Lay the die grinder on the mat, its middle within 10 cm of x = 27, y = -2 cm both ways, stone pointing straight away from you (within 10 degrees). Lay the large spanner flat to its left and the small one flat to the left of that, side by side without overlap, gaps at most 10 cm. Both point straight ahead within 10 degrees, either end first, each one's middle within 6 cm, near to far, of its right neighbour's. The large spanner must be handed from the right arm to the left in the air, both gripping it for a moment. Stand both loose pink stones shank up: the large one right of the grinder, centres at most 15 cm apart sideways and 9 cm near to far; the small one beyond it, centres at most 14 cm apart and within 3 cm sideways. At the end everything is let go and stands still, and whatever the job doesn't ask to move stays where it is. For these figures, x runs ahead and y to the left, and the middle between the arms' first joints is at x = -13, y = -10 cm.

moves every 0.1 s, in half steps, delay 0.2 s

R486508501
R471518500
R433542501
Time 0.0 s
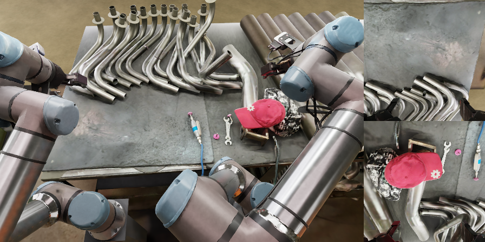C557 R587639392496587549400499494088 L408640380498587548400500497088

R398566500
R364588501
R339606502
R329622500498498500500
R325634501498496498500
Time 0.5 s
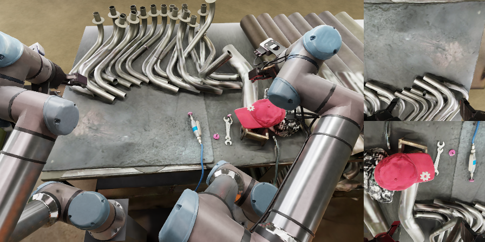C557 R574647392496587549400499494088 L408640380498587548400500497088

R331650499496494499494
R339662500491490498494
R351674499489488498487
R363684499487484496487
R373692497485482497486
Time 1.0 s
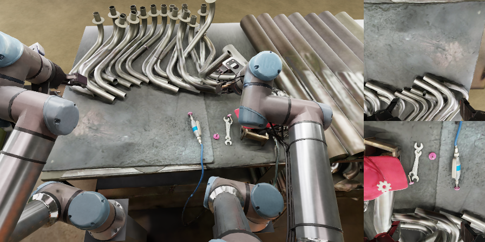C557 R549669393495589546400499491083 L408640380498587548400500497088

R381698497483480495487
R389694498483480495487
R397690496483480495488
R416656497485482497491
R434626497489486498492
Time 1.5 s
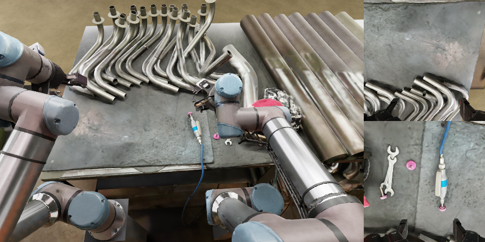C557 R531697393493592538402500481069 L408640380498587548400500497088

R456584497492490500500
R473552497496494499500
R485528499
R494514499
R498508500
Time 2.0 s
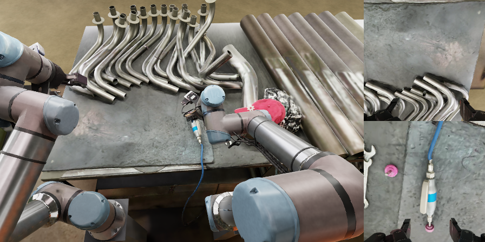C557 R523712393491594533403500475061 L408640380498587548400500497088

R500504500
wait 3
R500516500495500505500
R500532500489498508500
R501574504474496522495
R503610505460494533495
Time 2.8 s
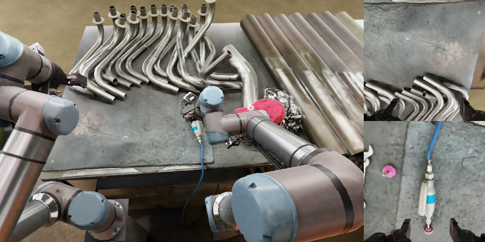C557 R522714393491594532403499475061 L408640380498587548400500497088

R499626506458494535494
R495628507462494532490
R491604508474496524500
R489584508485498515500
R491556508491498508500
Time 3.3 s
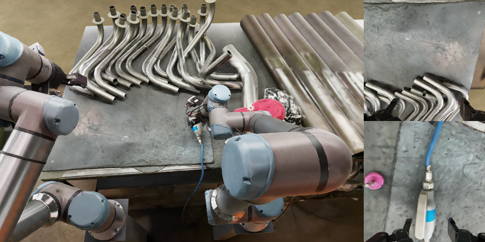C557 R522730393476596514406480474055 L408640380498587548400500497088

R493534505
R496518503498500502460
R498508502500500502460
R498504502500500502460
hold
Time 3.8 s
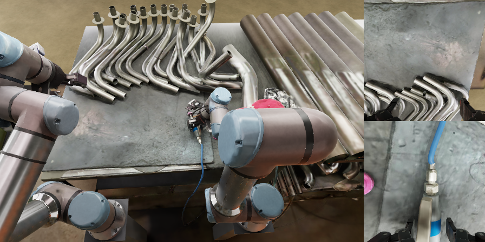C557 R521737394473596510406476474051 L408640380498587548400500497088

R500502500500500500463
R500500500500500500468
R502486500500500500468
R505472497500500500468
R509458496
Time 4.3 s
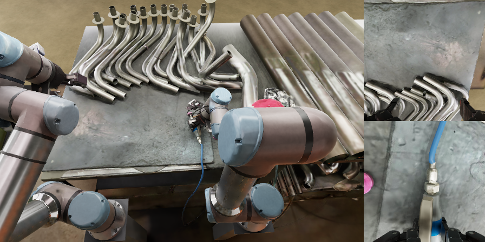C557 R521737394472596510407476474033 L408640380498587548400500497088

R512446498
R510454500
R506466501
R505478503
R503488504
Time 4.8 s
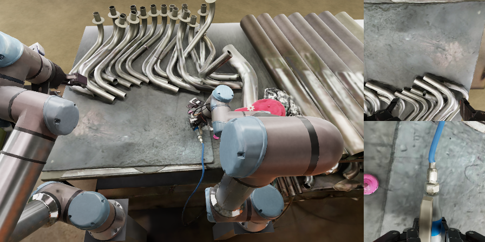C557 R522732393473596510406476474033 L408640380498587548400500497088

R501492504
R501494504
R501494504
R501494504
R499496504
R499496504
R499496504
R499496504
R499496504
R499496504
R500496502
R500498502
hold
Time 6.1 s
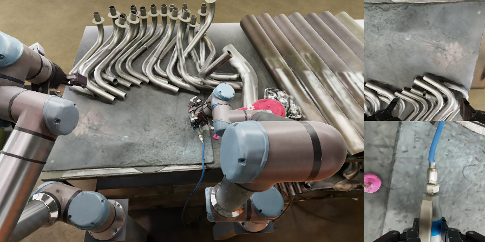C557 R523730394472596510407476474033 L408640380498587548400500497087

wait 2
R487502496499504496490
R472502493500508492490
R432506485503520483490
R396510478503532473490
R363512470504542467490
R340514465506548460490
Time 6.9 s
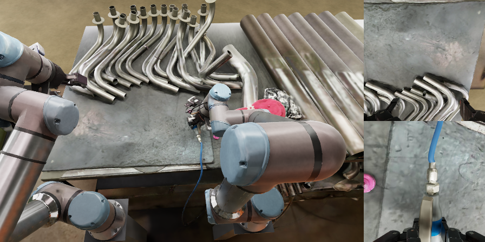C557 R518730393477597512404480479033 L408640380498587548400500497087

R357524470505542466490
R383536475507534472490
R423544481504522481490
R455548489502514487490
R476536493501506494490
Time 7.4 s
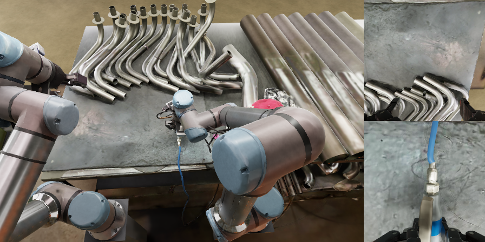C557 R497734389497599517400497499033 L408640380498587548400500497087

R489526496
R495514497500502498526
R498508498500500498526
R500504498500500498526
R500504500500500500526
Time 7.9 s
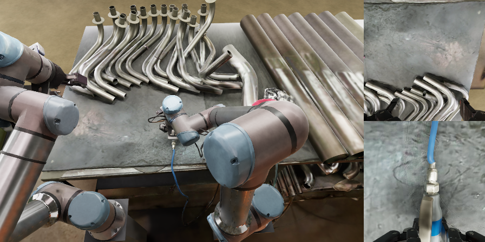C557 R494738388500599517400500502033 L408640380498587548400500497087

R502504498500500500520
R502504498500500500506
R502504498
R503504495
R503504495
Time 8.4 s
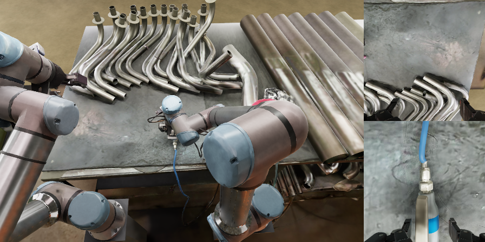C557 R494738388500598518400500502059 L408640380498587548400500497087

R503504495
R504504497
R504504497
R502504498
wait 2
R502488498
R502474498
R506434499
R510394500502502500500
R556392493506514499493
R601400484509526496493
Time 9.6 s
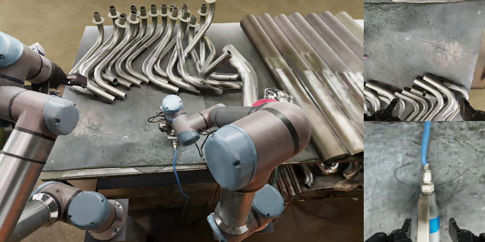C557 R495734388500599517400500502059 L408640380498587548400500497087

R646428475513538495485
R677454467515546495485
R695472463517550494484
R702482461519552494485
R696488463519550494486
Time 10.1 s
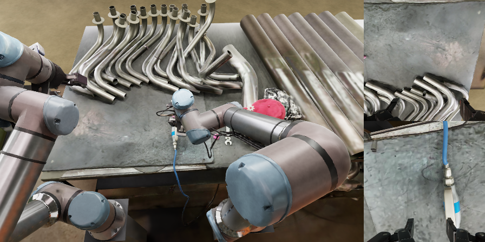C557 R513721385505597522402501518045 L408640380498587548400500497087

R688490462519546494487
R655494469516538497491
R621494474512530498492
R580496482508520498500
R549498488504512499500
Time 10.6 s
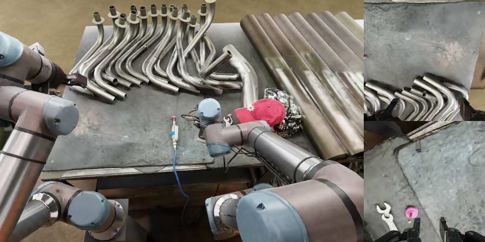C557 R542720380514595530409500542030 L408640380498587548400500497087

R525500495502506500500
R514500497
R506500499
hold
hold
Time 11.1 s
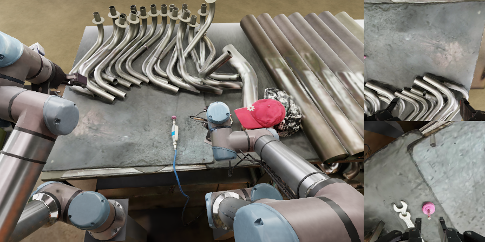C557 R546719379515594530411500545028 L408640380498587548400500497087

hold
R503516505
R506532511
R511564522
R515590532
R515590532
R514584530
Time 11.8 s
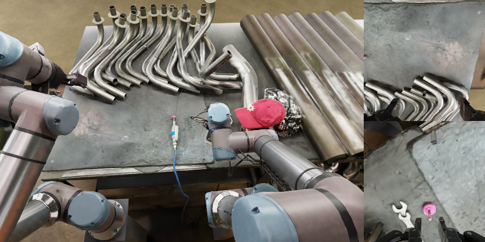C557 R547724381515594530411500546028 L408640380498587548400500497087

R510560520
R506538511
R503522505500500500472
R501510504500500500472
R500506502500500500472
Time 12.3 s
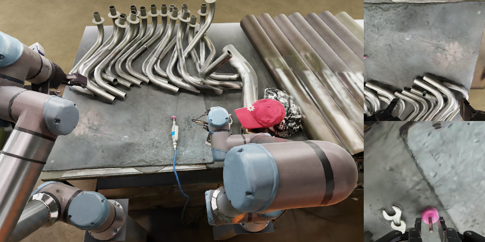C557 R548734384515594530411500546028 L408640380498587548400500497087

hold
R500502500500500500485
R500502500500500500494
R499488496500500500494
R496474493500500500494
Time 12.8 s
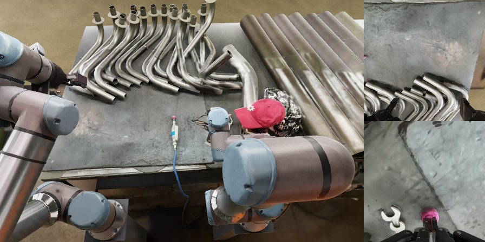C557 R548734384515594531411500546006 L408640380498587548400500497087

R496462489
R493452487
R494460491
R497470495
R498482498
R500490500
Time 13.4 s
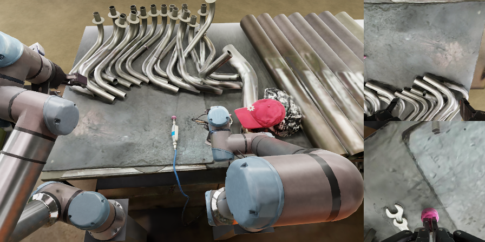C557 R548729382515594530411500546006 L408640380498587548400500497087

R500494502
R500496502
hold
hold
hold
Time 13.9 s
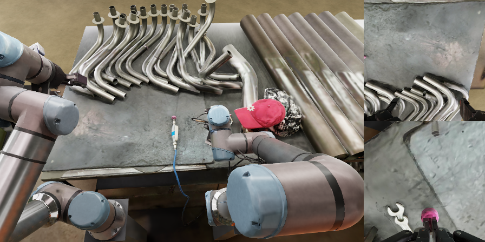C557 R548728382515594531411500546006 L408640380498587548400500497087

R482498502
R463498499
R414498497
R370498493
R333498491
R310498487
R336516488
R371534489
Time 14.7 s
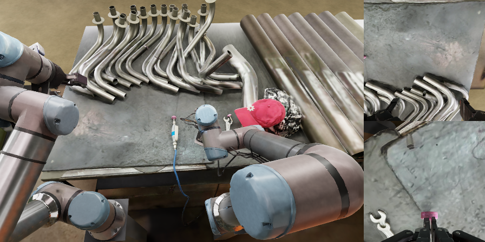C557 R528727382515594531411500546000 L408640380498587548400500497087

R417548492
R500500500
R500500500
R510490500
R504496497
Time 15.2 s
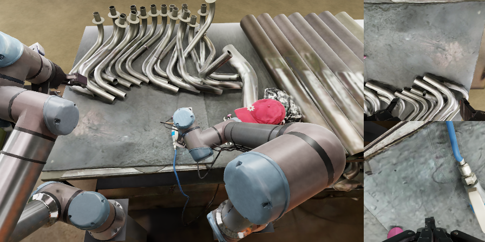C557 R518730382515594531411500546000 L408640380498587548400500497087

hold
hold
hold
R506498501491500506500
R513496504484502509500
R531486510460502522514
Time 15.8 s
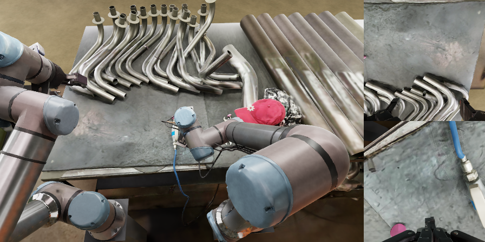C557 R518730381515594530411500546000 L408640380498587548400500497087

R544478518440504535505
R560472523420506547510
R569466527405508556510
R575470528396510562504
R579476529393510564508
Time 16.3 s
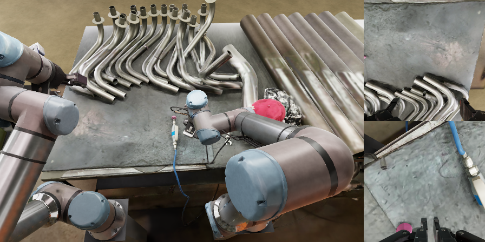C557 R524728383501600502412500547007 L408640380498587548400500497087

R580484531395510564509
R578490531396510562509
R565494528415510552505
R551498522431508542505
R534498516455506527500
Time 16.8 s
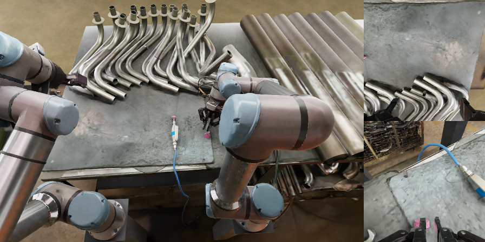C557 R536725387471582451414500551018 L408640380498587548400500497087

R520500510473504518500
R511500506485502509500
R507500503493502505500
R502502502
hold
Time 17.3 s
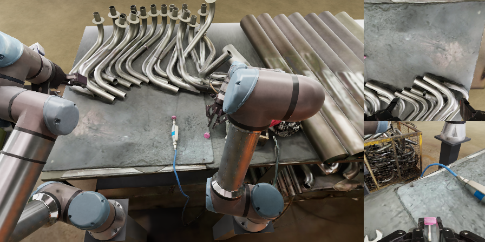C557 R540725389461567437415500553020 L408640380498587548400500497087

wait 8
R500510500
R500522502
R498542498500498500500
R495562495
R494562489
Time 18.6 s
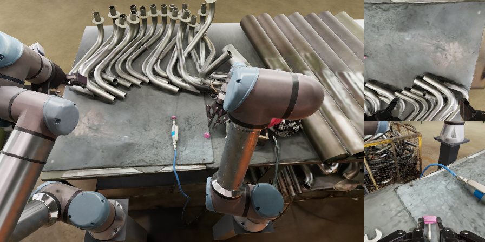C557 R540727390460567437416500553020 L408640380498587548400500497087

R491556487
R491544485
R491536485
R493524487
R494516491
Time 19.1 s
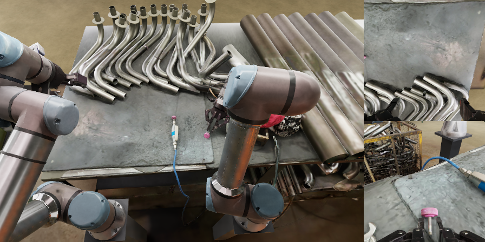C557 R539735389460567437415500553020 L408640380498587548400500497087

R496508493500500500495
R497504495500500500495
R497502496500500498480
R499502496500498498480
R499500496500498498485
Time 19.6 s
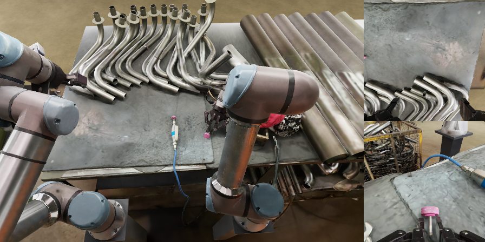C557 R538737388460567437415500553016 L408640380498587548400500497087

R499500496500498500485
R497486496500500500495
R493472497500500500495
R491458498
R487448498
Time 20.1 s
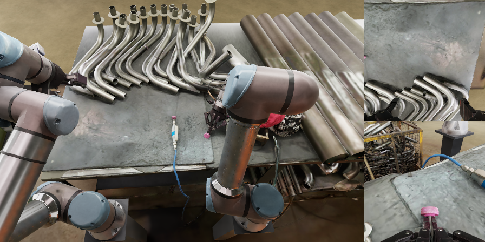C557 R538736388461567437415500553005 L408640380498587548400500497087

R490458500
R492470500
R496482499
R498490500
R498494500
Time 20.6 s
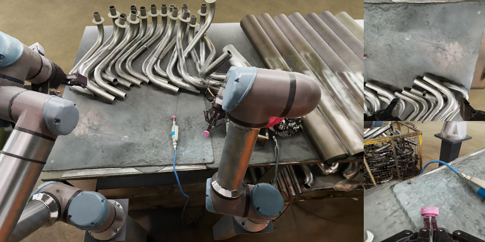C557 R537731387461567437415500553005 L408640380498587548400500497087

R498496500
R498496500
hold
hold
hold
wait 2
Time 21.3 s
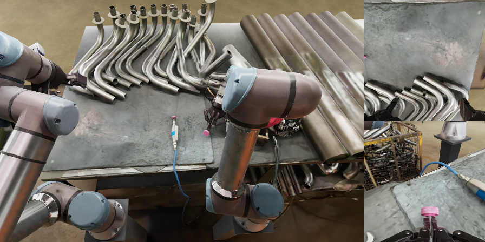C557 R537730388461567437415500553005 L408640380498587548400500497087

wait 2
R495502497509498496496
R491502496521496492496
R482502493542494483496
R475500489560490476496
R467500488581488467496
R458498486596486460496
R454496487607486456496
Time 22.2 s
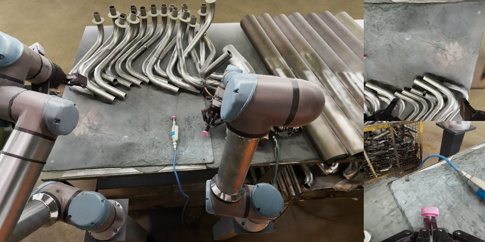C557 R534730387468580450413497550005 L408640380498587548400500497087

R450492486613484455496
R450490486617484454496
R450486486618484456496
R448484484620484456496
R448482484620484456496
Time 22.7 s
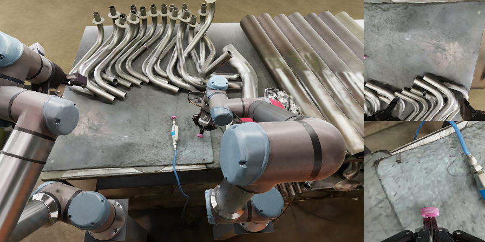C557 R526730385495600507407493537005 L408640380498587548400500497087

R449480482618484456496
R451480479614484459496
R455486478603486463496
R461492477593488467496
R471508479572492473496
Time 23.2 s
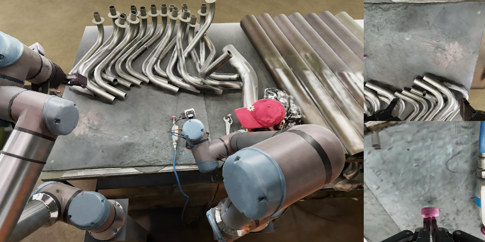C557 R519728385512581557403496526005 L408640380498587548400500497087

R482522481553494481496
R491532484532496487496
R498538488517498493496
R499530494507500496496
R500522498
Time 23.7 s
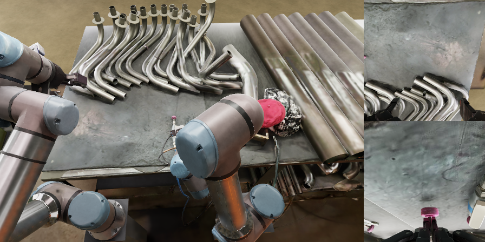C557 R516730382517558580402500521005 L408640380498587548400500497087

R502514500502500500520
R502508500500500500520
R502504500500500500520
R502502500500500500520
R502502500500500500509
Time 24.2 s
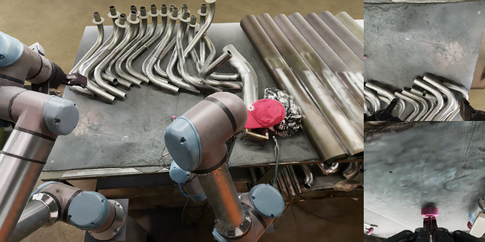C557 R515733382517557580402500521015 L408640380498587548400500497087

hold
hold
hold
hold
hold
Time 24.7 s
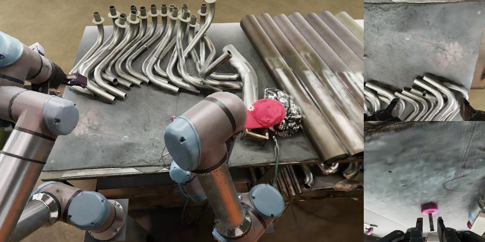C557 R516733382517557580402500521025 L408640380498587548400500497087

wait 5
R500484500
R500470500
R515438503498514502500
R530412506495526505500
R562424514490554512494
R589446519487578517494
R611470523484596522489
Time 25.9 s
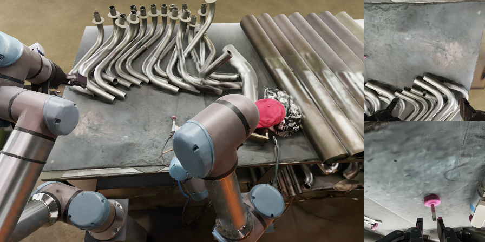C557 R518726382522559578404499528025 L408640380498587548400500497087

R625488524484608524489
R631498525482614524490
R633502524482616524491
R633504522482618524491
R633506522480618524492
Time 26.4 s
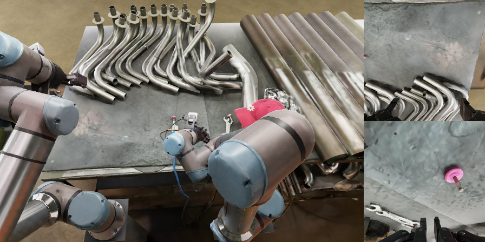C557 R537724387551570549436494576012 L408640380498587548400500497087

R624506520482612524492
R616506520482606522493
R595504516486588519495
R576502513489572515495
R551500510492548510500
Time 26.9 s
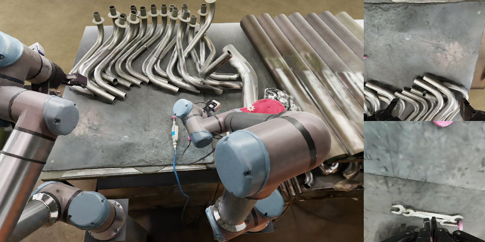C557 R554726389559579512483497598003 L408640380498587548400500497087

R532500506495530505500
R517498505498516502500
R507498503500508502500
R503498504
hold
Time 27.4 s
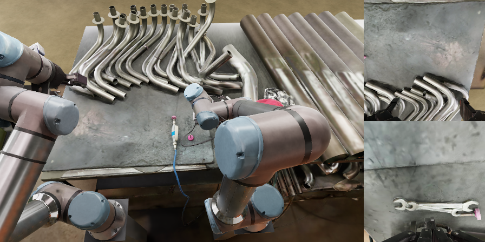C557 R560726390557582498503501600001 L408640380498587548400500497087

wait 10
R512512500
R525524501
R549550502
R572572504
R568574503
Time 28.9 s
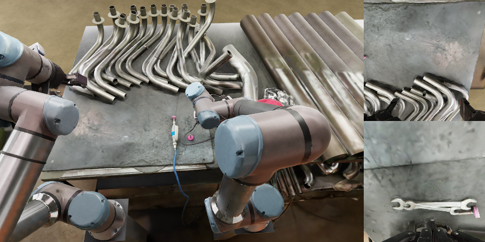C557 R562727391557582498504499600001 L408640380498587548400500497087

R559570500
R540554498
R524538497
R511526496
R503516495
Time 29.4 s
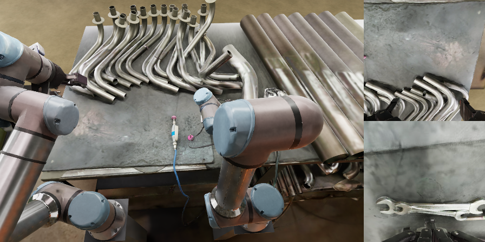C557 R570737392557582498504499600001 L408640380498587548400500497087

R487510496
R475506497
R451504500
R433502501
R427502502
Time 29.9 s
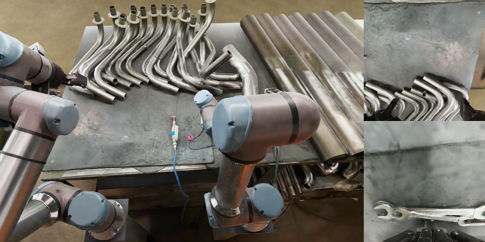C557 R569738392557582498504500600001 L408640380498587548400500497087

R427504502
R445504501
R463504499
R479504498
R489502498
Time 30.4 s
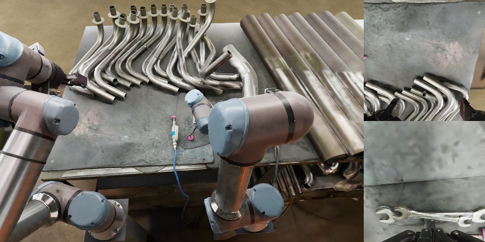C557 R559738392557582498504499600001 L408640380498587548400500497087

R495502497
hold
hold
R504500499
R504500501
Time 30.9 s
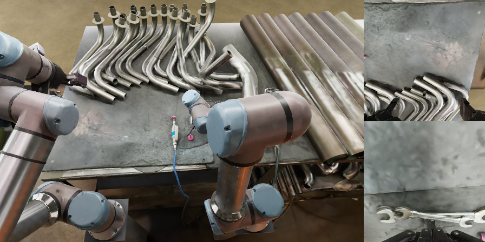C557 R557738392557582498504500600001 L408640380498587548400500497087

R504500501
R504500501
R504500501
R504500501
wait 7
R500486500
R502472502
R500456500493480507514
R498442498488460513506
R493444495484434522515
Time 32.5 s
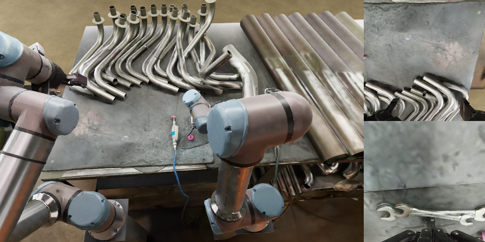C557 R558737392557582498503500600001 L408640380498587548400500497087

R487452488479416529515
R485460487476402533512
R481468486475396536516
R480472484475392536518
R478474484475390536517
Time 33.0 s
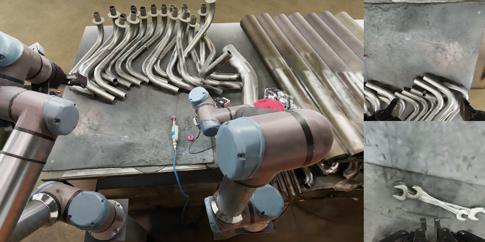C557 R557729391544589508465509593016 L408640380498587548400500497087

R478474482475388536518
R478474482475388538517
R478476482476394535517
R480476482478400533515
R483480485481418528511
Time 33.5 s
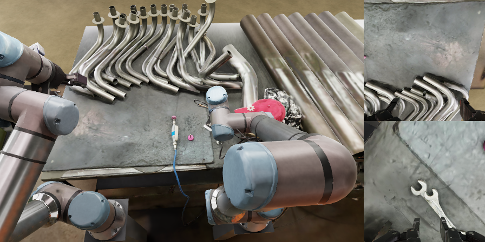C557 R554726388519597513419509557040 L408640380498587548400500497087

R485484489486434523509
R491488494491458516500
R494490499496474509500
R496494501497486505500
R498494500498494502500
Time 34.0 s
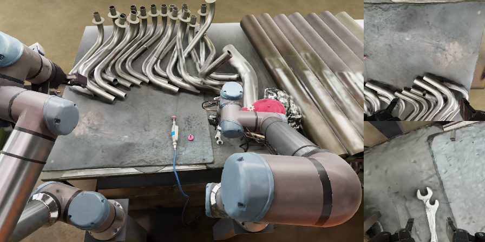C557 R552724386503600508403501524051 L408640380498587548400500497087

R498496502
R498496502
R498496502
R500496502
R500496502
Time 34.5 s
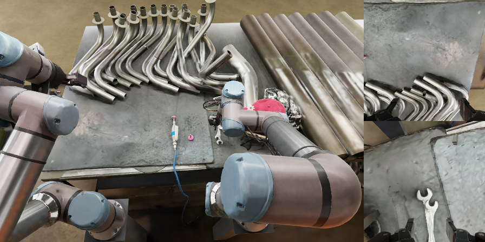C557 R552723386502600508402500522051 L408640380498587548400500497087

R501498504
R501498504
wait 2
R498510500
R498522498496500501500
R495552493491502504493
R491580485483504506493
R491586485485504505492
R493584487486504503490
R494570491492502502500
R497558495
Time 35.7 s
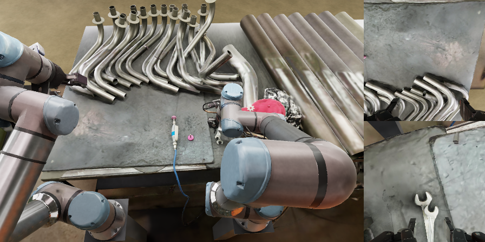C557 R551733385500600501403500523044 L408640380498587548400500497087

R497540496
R498526498
R498514498498500500495
R500508498498500500495
R500504498498500500460
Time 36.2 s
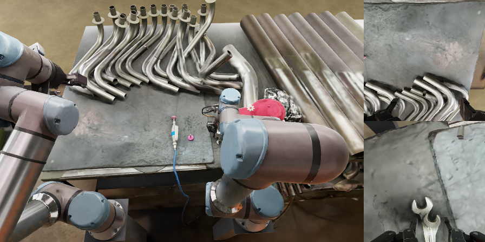C557 R551739384500600500403500524041 L408640380498587548400500497087

R500502498500500500460
R500500498500500500464
R500500500500500500465
R500486500500500500473
R500472500500500500473
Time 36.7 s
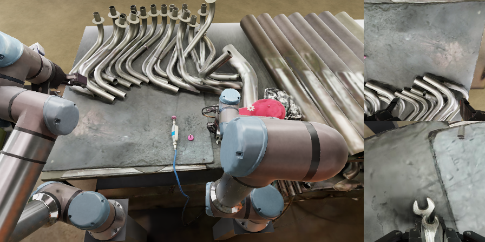C557 R550739384500600500403500524028 L408640380498587548400500497087

R500458500500500500473
R500448500
R500458500
R500470500
R500482500
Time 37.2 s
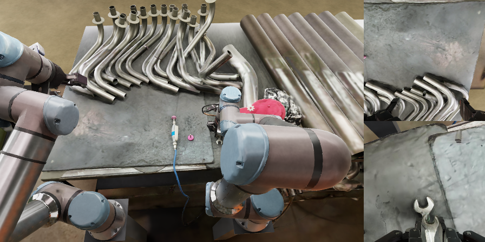C557 R550735384500600500403500524028 L408640380498587548400500497087

R500490502
R500496502
hold
hold
hold
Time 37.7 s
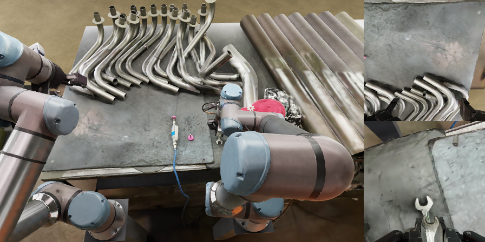C557 R550732384500600500403500524028 L408640380498587548400500497087

hold
hold
hold
hold
hold
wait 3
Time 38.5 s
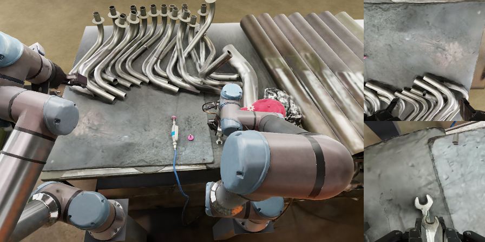C557 R550733384500600500403500524028 L408640380498587548400500497087

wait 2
R484490499
R467482498
R422462495
R383442495
R339440492502492500490
R308442488502486500490
R285456484500478500490
R272472483500474500490
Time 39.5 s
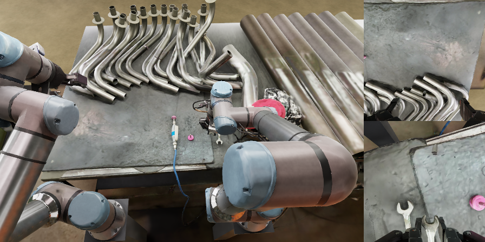C557 R535726383500600500402500522028 L408640380498587548400500497087

R265484480500470500490
R261492479500468500490
R259504479500468500490
R259514479500468502490
R265542480500476502490
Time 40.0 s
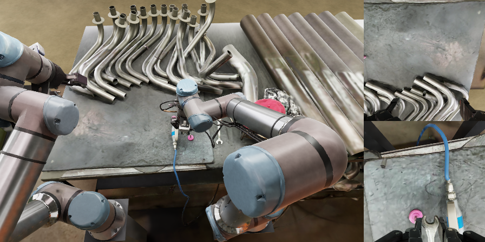C557 R501723380500600499400500508028 L408640380498587548400500497087

R274564482500482502490
R309580485500490500490
R345588488
R394582493
R436572495
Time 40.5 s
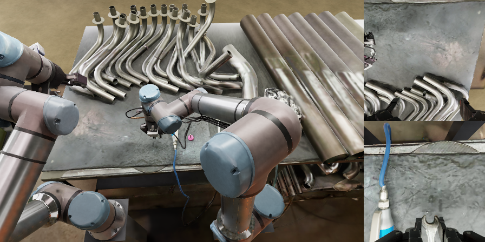C557 R469731378500600499400500497028 L408640380498587548400500497087

R465550499
R482532500
R490516502502500502514
R494506501502500502511
R496502503502500502511
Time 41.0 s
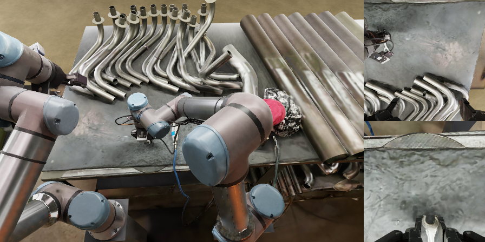C557 R461740377500600499400500497028 L408640380498587548400500497087

R498502500500500500511
R498502500500500500508
hold
hold
hold
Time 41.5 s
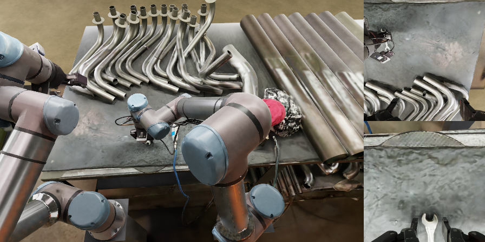C557 R461740377500600500400500497039 L408640380498587548400500497087

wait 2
R498482500
R500466500
R535438501
R568412505
R618404507
R658404507504500499500
R689426509508502500500
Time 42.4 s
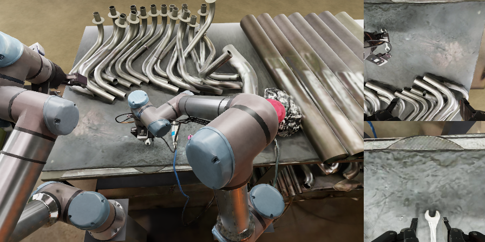C557 R465732378500600500400500497039 L408640380498587548400500497087

R708448509514504499500
R720472509518504500505
R724488508520506500505
R728498507522506500507
R728504507522506500507
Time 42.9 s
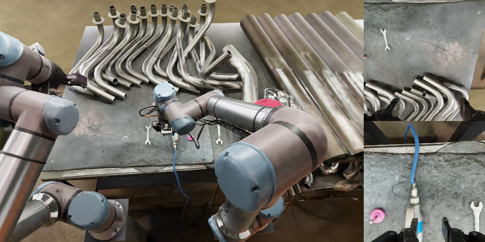C557 R495723380500600506400500498039 L408640380498587548400500497087

R730506507522508500505
R730508507524508499500
R720508507522508500500
R707508505522506500500
R670508505518504498500
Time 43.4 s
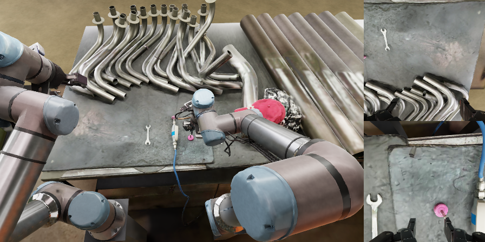C557 R529724382500599517400500502048 L408640380498587548400500497087

R637506503514504499500
R592504500510502498500
R557504499506502499500
R530502498
R514502499
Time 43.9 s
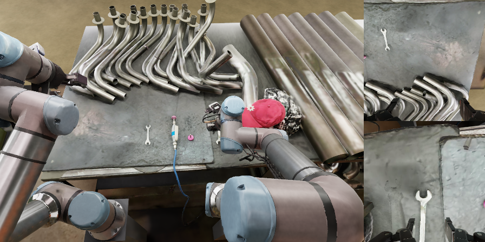C557 R551724383501597525400500504048 L408640380498587548400500497087

R506502499
hold
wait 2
R500520502
R500538508
R499564515500502500491
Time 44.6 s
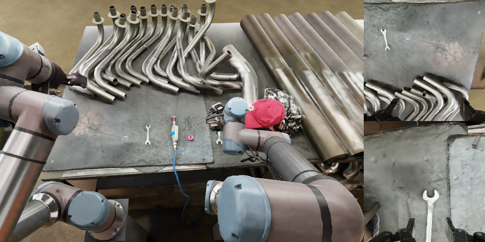C557 R553725383501597526400500504048 L408640380498587548400500497087

R498586521500502500491
R498584521500502500491
R500576518
R500554512
R499534506
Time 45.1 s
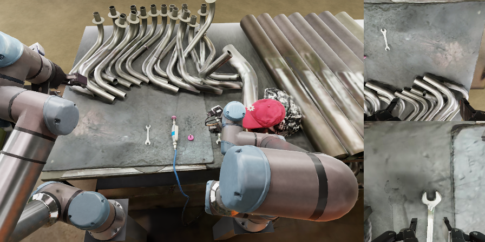C557 R552735385501597526400500505039 L408640380498587548400500497087

R499518504500502500461
R498508502500502500461
R500504502500500500461
hold
R500500500500500500475
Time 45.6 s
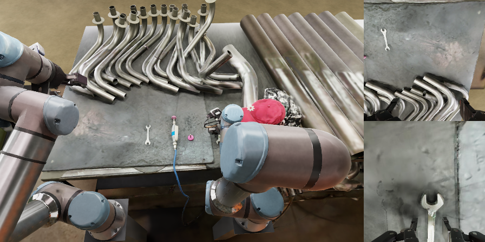C557 R552739386501597526400500506026 L408640380498587548400500497087

R500500500500500500487
R499486496500500500487
R499474494500500500487
R500460490
R500450490
R501458494
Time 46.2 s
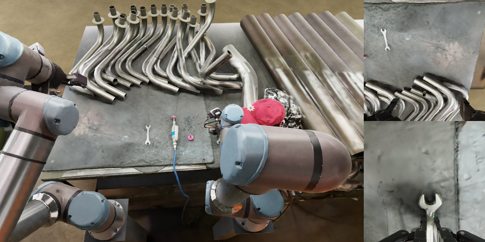C557 R552738385501597526400500506014 L408640380498587548400500497087

R499470496
R500482500
R500490502
R500494502
R500496502
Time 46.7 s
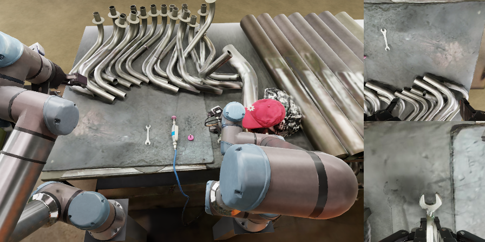C557 R552733384501597526400500506014 L408640380498587548400500497087

R500496502
R500496502
R500496502
R500496502
R500498502
R501498504
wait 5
R490490500 L519514504493496497500
R479478498 L539528511485492495500
R449448498500496500490 L569550517473486489493
R424420495500492500490 L590564523467482486493
R391410497500466500490 L620584529455476480486
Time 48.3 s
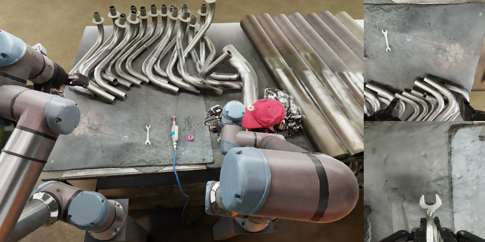C557 R551731385501597526400500505014 L411642381499589545400501495087

R369408496500440500490 L644600534447472478486
R359422498500416500490 L662614537440468475485
R357434498500398500490 L673622539436466474487
R365448499500394500490 L679624539433464473485
R373456499500394500490 L682626541431464473487
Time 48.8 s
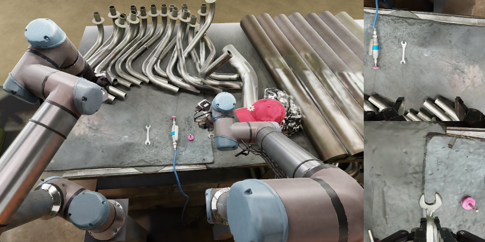C557 R531718385493597525404500474014 L433658386506598518403510479071

R398468498500412500490 L684626541431464473485
R418474498500428500490 L684626543431464473487
R447484498500452500490 L684626543431464473485
R467490498500472500490 L684626545431464473487
R483496497500486500490 L684626545431464473485
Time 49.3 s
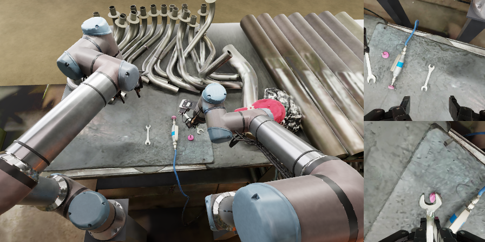C557 R517713385484597520422500437014 L458675392518598488409512459056

R491498498500494500490 L684626545431464473487
R495500497 L669616541436466474487
L657606538442468477489
L633590534451474479491
L614576530458478482493
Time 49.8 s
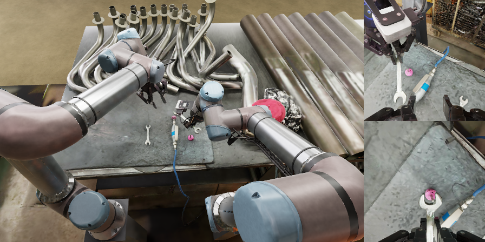C557 R515712385482597519426500432014 L487695399537583459421505439040

L580554521469484488500
L552534514480490492500
L528520509489494496500
L515510505496498499500
L507504503
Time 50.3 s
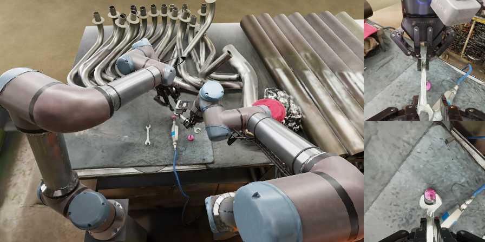C557 R515712385482597519426500432014 L498703402546574450426500432034

L504502501
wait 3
L507510496
L515520491
L528538478
L538556468
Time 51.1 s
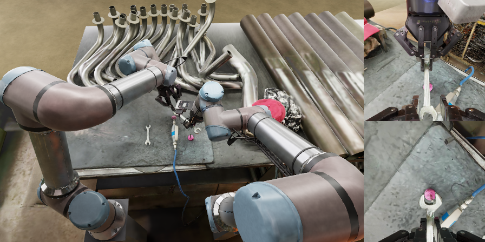C557 R515712385482597519426500432014 L499704402546574450426500432034

L540556465
L536552466
L524538475
L515524483
L508514490498500500466
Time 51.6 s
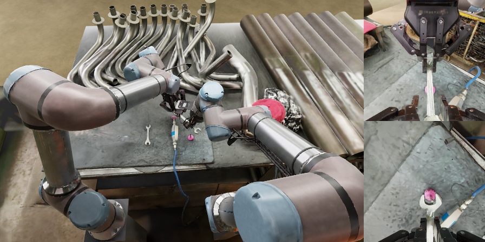C557 R515712385482597519426500432014 L504711398546574450426500432034

L503508493498500500466
L501504496498500500466
L499502496
L500502498500498500478
L500502498500498500485
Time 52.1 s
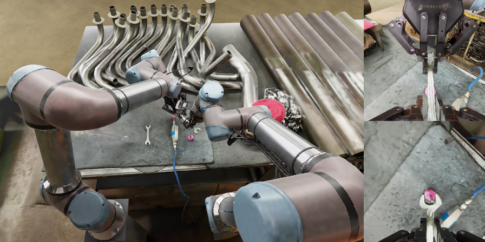C557 R515712385483597519426500432014 L505712397546573450426500432016

L500502498500498500485
L500500498500500500485
hold
hold
hold
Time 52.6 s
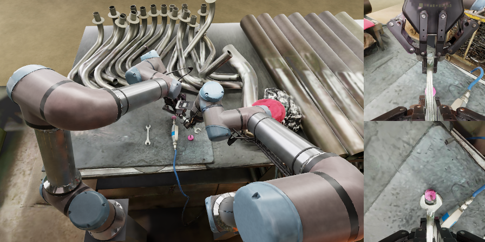C557 R515712385482597519426500432014 L505713396546573450427499432015

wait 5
R504484499500498500521
R505468497500498500521
R544454495500500500521
R579442496500500500521
R629454503502508500513
R667466511504514501500
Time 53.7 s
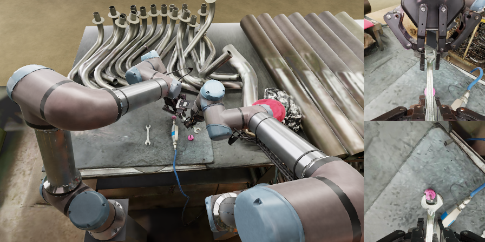C557 R518709384482597519427499432035 L505713396546573450427499432015

R663486530509544504500 L490502500500508498490
R650504545514570507500 L480504500500516498490
R614516561518592509500 L449514498500542500490
R586522571520608510500 L420526498500564500490
R560526576523614512500 L391534495500586500490
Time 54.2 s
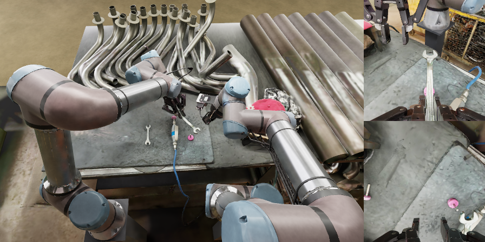C557 R539705388484595526415500448035 L504713396544573448424500436015

R544528577523618512500 L371540495498602500490
R533530575525620511500 L364572495498600500490
R527530574525620511500 L364600495496592501490
R530534569525622513500 L391618495496566501490
R533538563527622513500 L420626498498544500490
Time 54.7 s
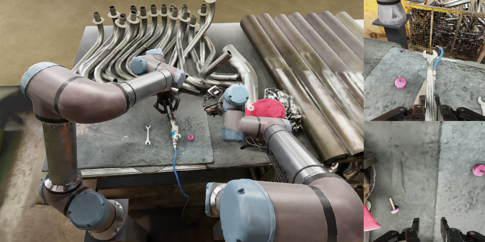C557 R547709400500591542400498505035 L487720396516574435403500476015

R543544553527622513493 L449608498498524500490
R553548542527622511493 L471592496498512500490
R561554531525616511487 L483562497
R569558519524612509487 L491540496
R560550513520590508491 L495506497498500500515
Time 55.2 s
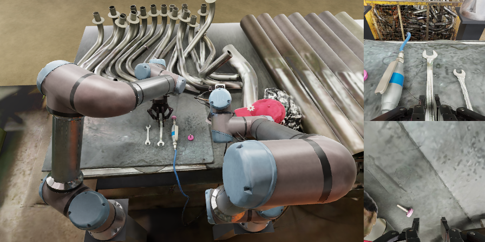C557 R553716408523586546423487563029 L477736396503573432400500495015

R550540506517572505492 L497478496498500500515
R535526503511548504500 L493434495515492493514
R523516502507528503500 L491394494534484487514
R513508502504516501500 L486382491560472476510
R508504500502508500500 L479384488581462467500
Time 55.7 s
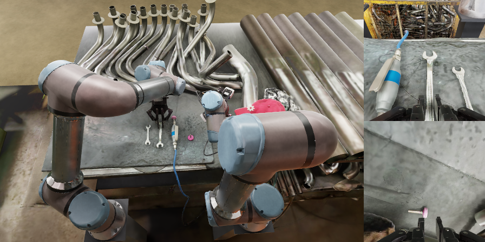C557 R560722409537583541454478586020 L477733396505575434400501494030

R506500501 L476390484596456462500
R504500501 L472396483604450459500
R504500501 L472402483604450457500
L470406484602452457500
L474422485585460465500
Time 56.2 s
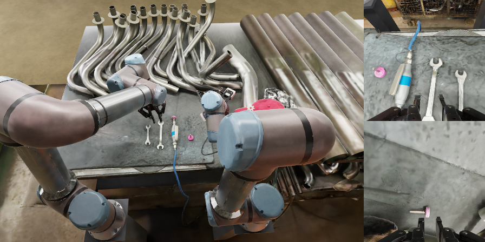C557 R561723409538583541457478587020 L474716394530593478405525480029

L479436486570468472500
L485458489545478481500
L490476492526486489500
L495488495513492493500
L497496496505496497500
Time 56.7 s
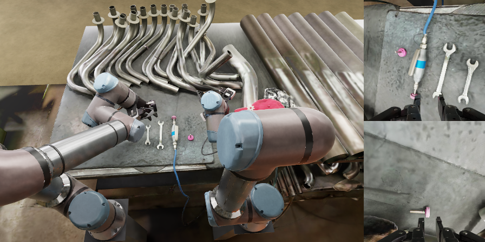C557 R561723409539583540457478587020 L471706393544588519415548478029

hold
hold
hold
hold
hold
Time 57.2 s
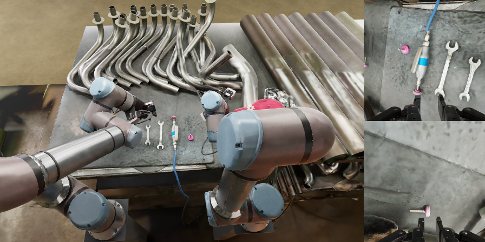C557 R562723409539583540457478587020 L470705393545586522416550478029

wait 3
R503510505501502496500
R510522508504504491500
R522548520509506482500
R532570528513510475500
R537572529512508477500
R534568528509508482500
R529554523504504489500
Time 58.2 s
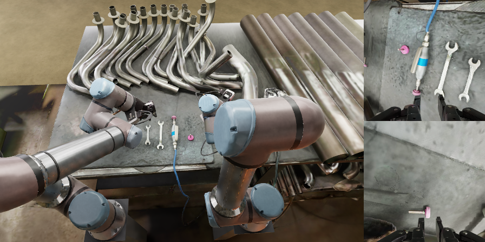C557 R565730413547577542458478588020 L470706392545586522416550477029

R524542520503502493500
R519528514
R512516510
R507508505
R505504503
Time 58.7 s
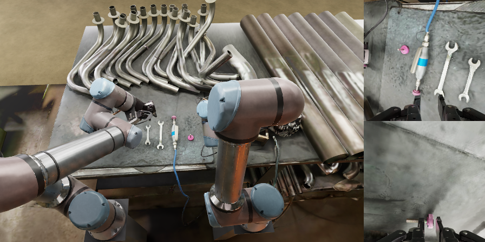C557 R568736415551575543458478588020 L470706392545586522416550477029

R502502502500500500481
R502500500500500500481
R502500500500500500481
hold
R493488493500500500491
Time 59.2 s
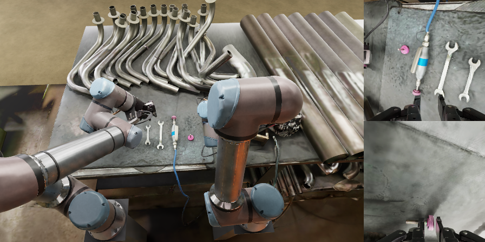C557 R569736416551575543458478588010 L470706392545586522416550477029

R485478487500500500491
R478466480500500500491
R473460475
R478468480
R485476485
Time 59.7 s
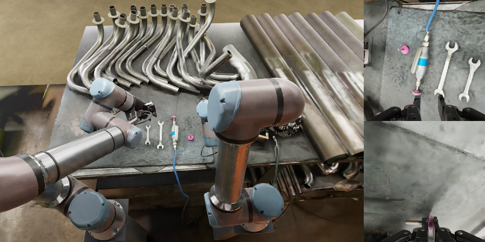C557 R566733414551575543458478588010 L470706392545586522416550477029

R492486491
R497492495
R499496496
hold
hold
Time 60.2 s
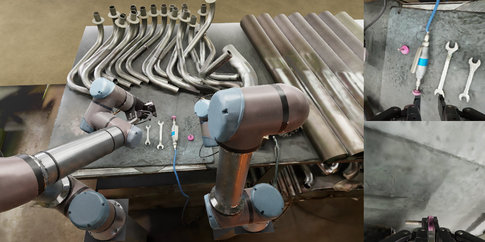C557 R565731413551575543458478588010 L470706392545586522416550477029

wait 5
R489492498497508505491 L514498499503498493500
R479484496494516511491 L530496498506496489500
R453464491489536525491 L558492496510490478500
R430448486481554536491 L585490495514488469500
R410442477475574550491 L605488493516484460500
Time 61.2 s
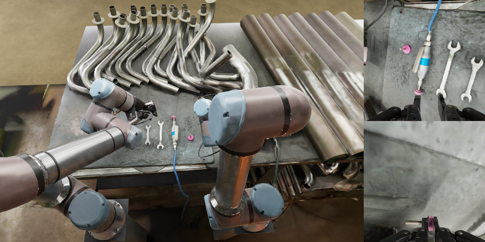C557 R563730412550577539463478590010 L472705393547585524418552477029

R398440469469586557491 L617484493518482456500
R391444463466596564491 L621484492519482453500
R388448459464600566491 L623482492519482451500
R388452459462602567491 L606484491516484458495
R388454459462604567491 L592486492513486463495
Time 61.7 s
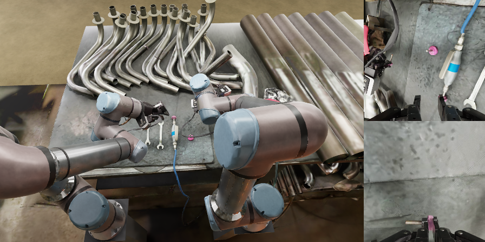C557 R549723408536593509507488599010 L489703392561570537433571477029

R388454461462604567491 L562490492509490474495
R387456464463604569491 L540494494505494483490
R385454468463604569491 L522498496502496491500
R386454470463604569491 L510500498
R391456473464598566491 L504502499
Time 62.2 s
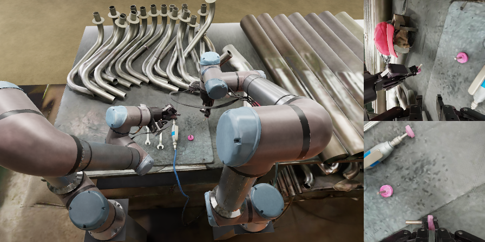C557 R532717402498598480556518581010 L500701391569558544446581478023

R397458476466594562491 L502502498500500500504
R414466480472578553491 L500502498500500500505
R431472483476564544491 L500502498500500500505
R453480491484544530491 L500502498500500500505
R473488495489526518491
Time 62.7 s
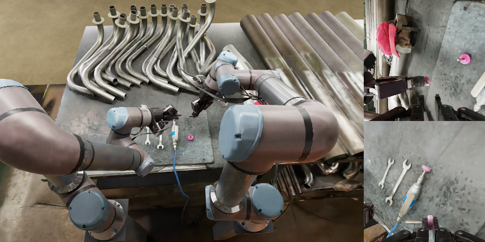C557 R517711398457587475575550543010 L500701391569557544447582478022

R485492499496514509491
R492496502499506504491
R496498501
hold
hold
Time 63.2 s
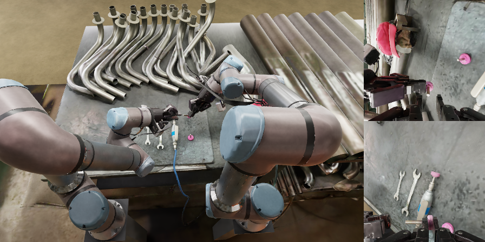C557 R514710397448582477576557532010 L500701391569557544447582478024

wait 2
L509508506
L516514511
L533526520
L547534529
L547536529
L544534528
L533524520
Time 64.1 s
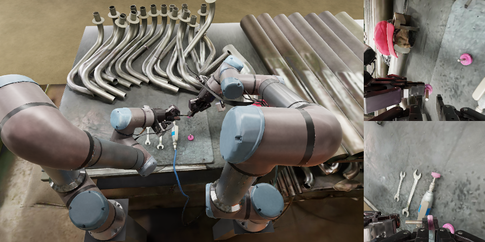C557 R514710397447582478575557532010 L505705394569557544447582477024

L521514514
L512506508500500500476
L507500505500500500476
L503498504500500500476
L503498504
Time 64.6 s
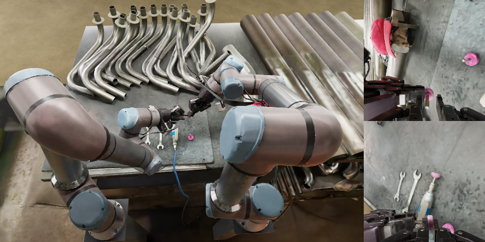C557 R514710397447582478575557532010 L508708396569557544447582477018

L502498502500500500488
L500498502500500500494
L500498502500500500494
R509488502500500500514 L500498502500500500494
R516474507500500500510
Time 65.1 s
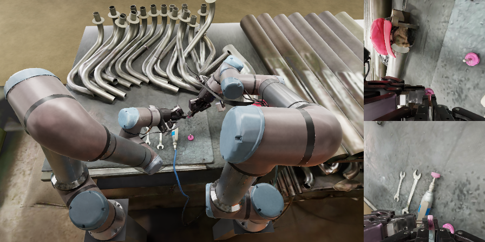C557 R514710397447582478575557532009 L508708396569557544447582477006

R544440507502496498518
R571410510505490493518
R606386497513476483530
R629370482519464474527
R647360468524454467540 L501506504498502509494
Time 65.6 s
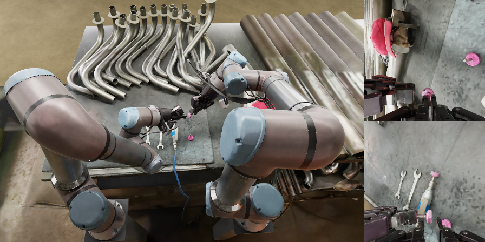C557 R519703398449583477576556534026 L508708396569557544447582477006

R657356460527446464539 L503512505494504520494
R656360456527446462540 L508524511487508546494
R651364458525446464536 L513536514479514569494
R625388465520456469529 L515546515471518591494
R598410472518466476522 L516552517465520609494
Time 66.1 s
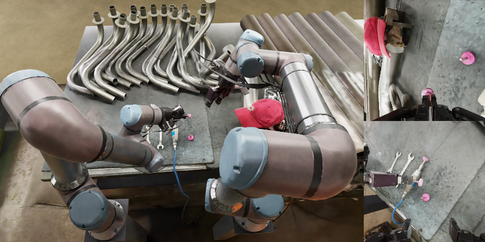C557 R542682393470593478572537559066 L509710397562567541437574475006

R565440481511478484511 L516560517462522618494
R541464490506486491506 L516564517460524626494
R521480494503492495500 L519582514466520607494
R512490498 L525602511473518587494
R506494499 L520594506481512559494
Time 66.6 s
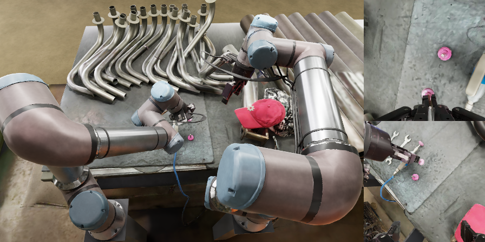C557 R553672389483597481565525571088 L512720400521595522407527474006

R502496502 L517580503489508535494
L511554502494504520494
L506534501498502509494
L504518501499502504520
L504508499500502502520
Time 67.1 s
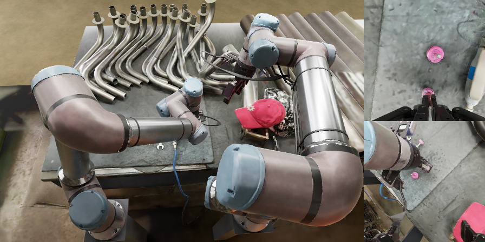C557 R554671389483597481565525572088 L514732401497599514403500477006

L504502499500500500520
L504500499500500500520
L504500499500500500512
hold
hold
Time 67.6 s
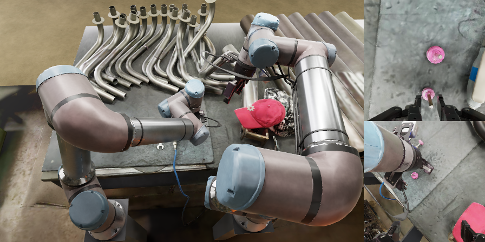C557 R554671389483597481565525572088 L514733401497599513403500478026

L502482500
L502466502
L483422495504504499511
L465382489508508500511
L428356476515516501534
L397340464521522502534
L375342456525526503540
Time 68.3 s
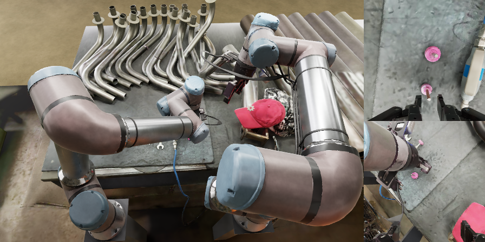C557 R554671389483597481565525572088 L512723400497599515402500479033

L366346453527526503540
L383372458523522504539
L403398466519518502527
L434434477513512502518
L460460486506508501512
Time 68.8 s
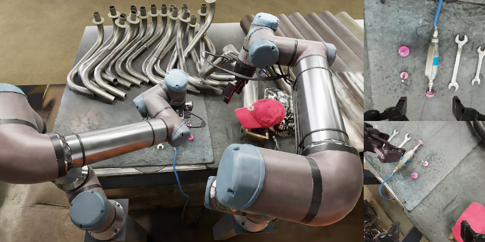C557 R554671389483597481565525572088 L494701394498596528400500491076

L478480492504504501500
L489490496
L493496497
L496498499
hold
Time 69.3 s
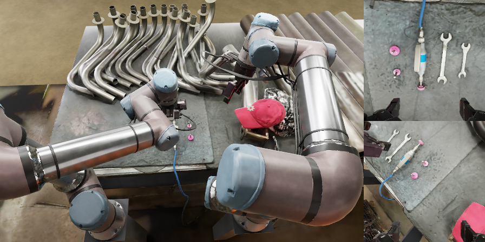C557 R554671389483597481565525572088 L490696393498595531400500495087

hold
hold
hold
hold
hold
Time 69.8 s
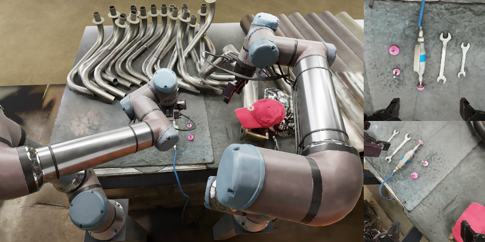C557 R554671389483597481565525572088 L489696393498595531400500495087

hold
hold
hold
hold
hold
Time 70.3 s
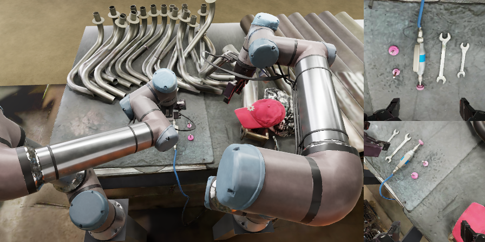C557 R554671389483597481565525572088 L489696392498595531400500495087

hold
hold
hold
hold
hold
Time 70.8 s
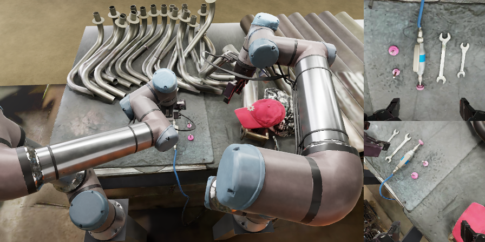C557 R554671389483597481565525572088 L489696392498595531400500495087

done
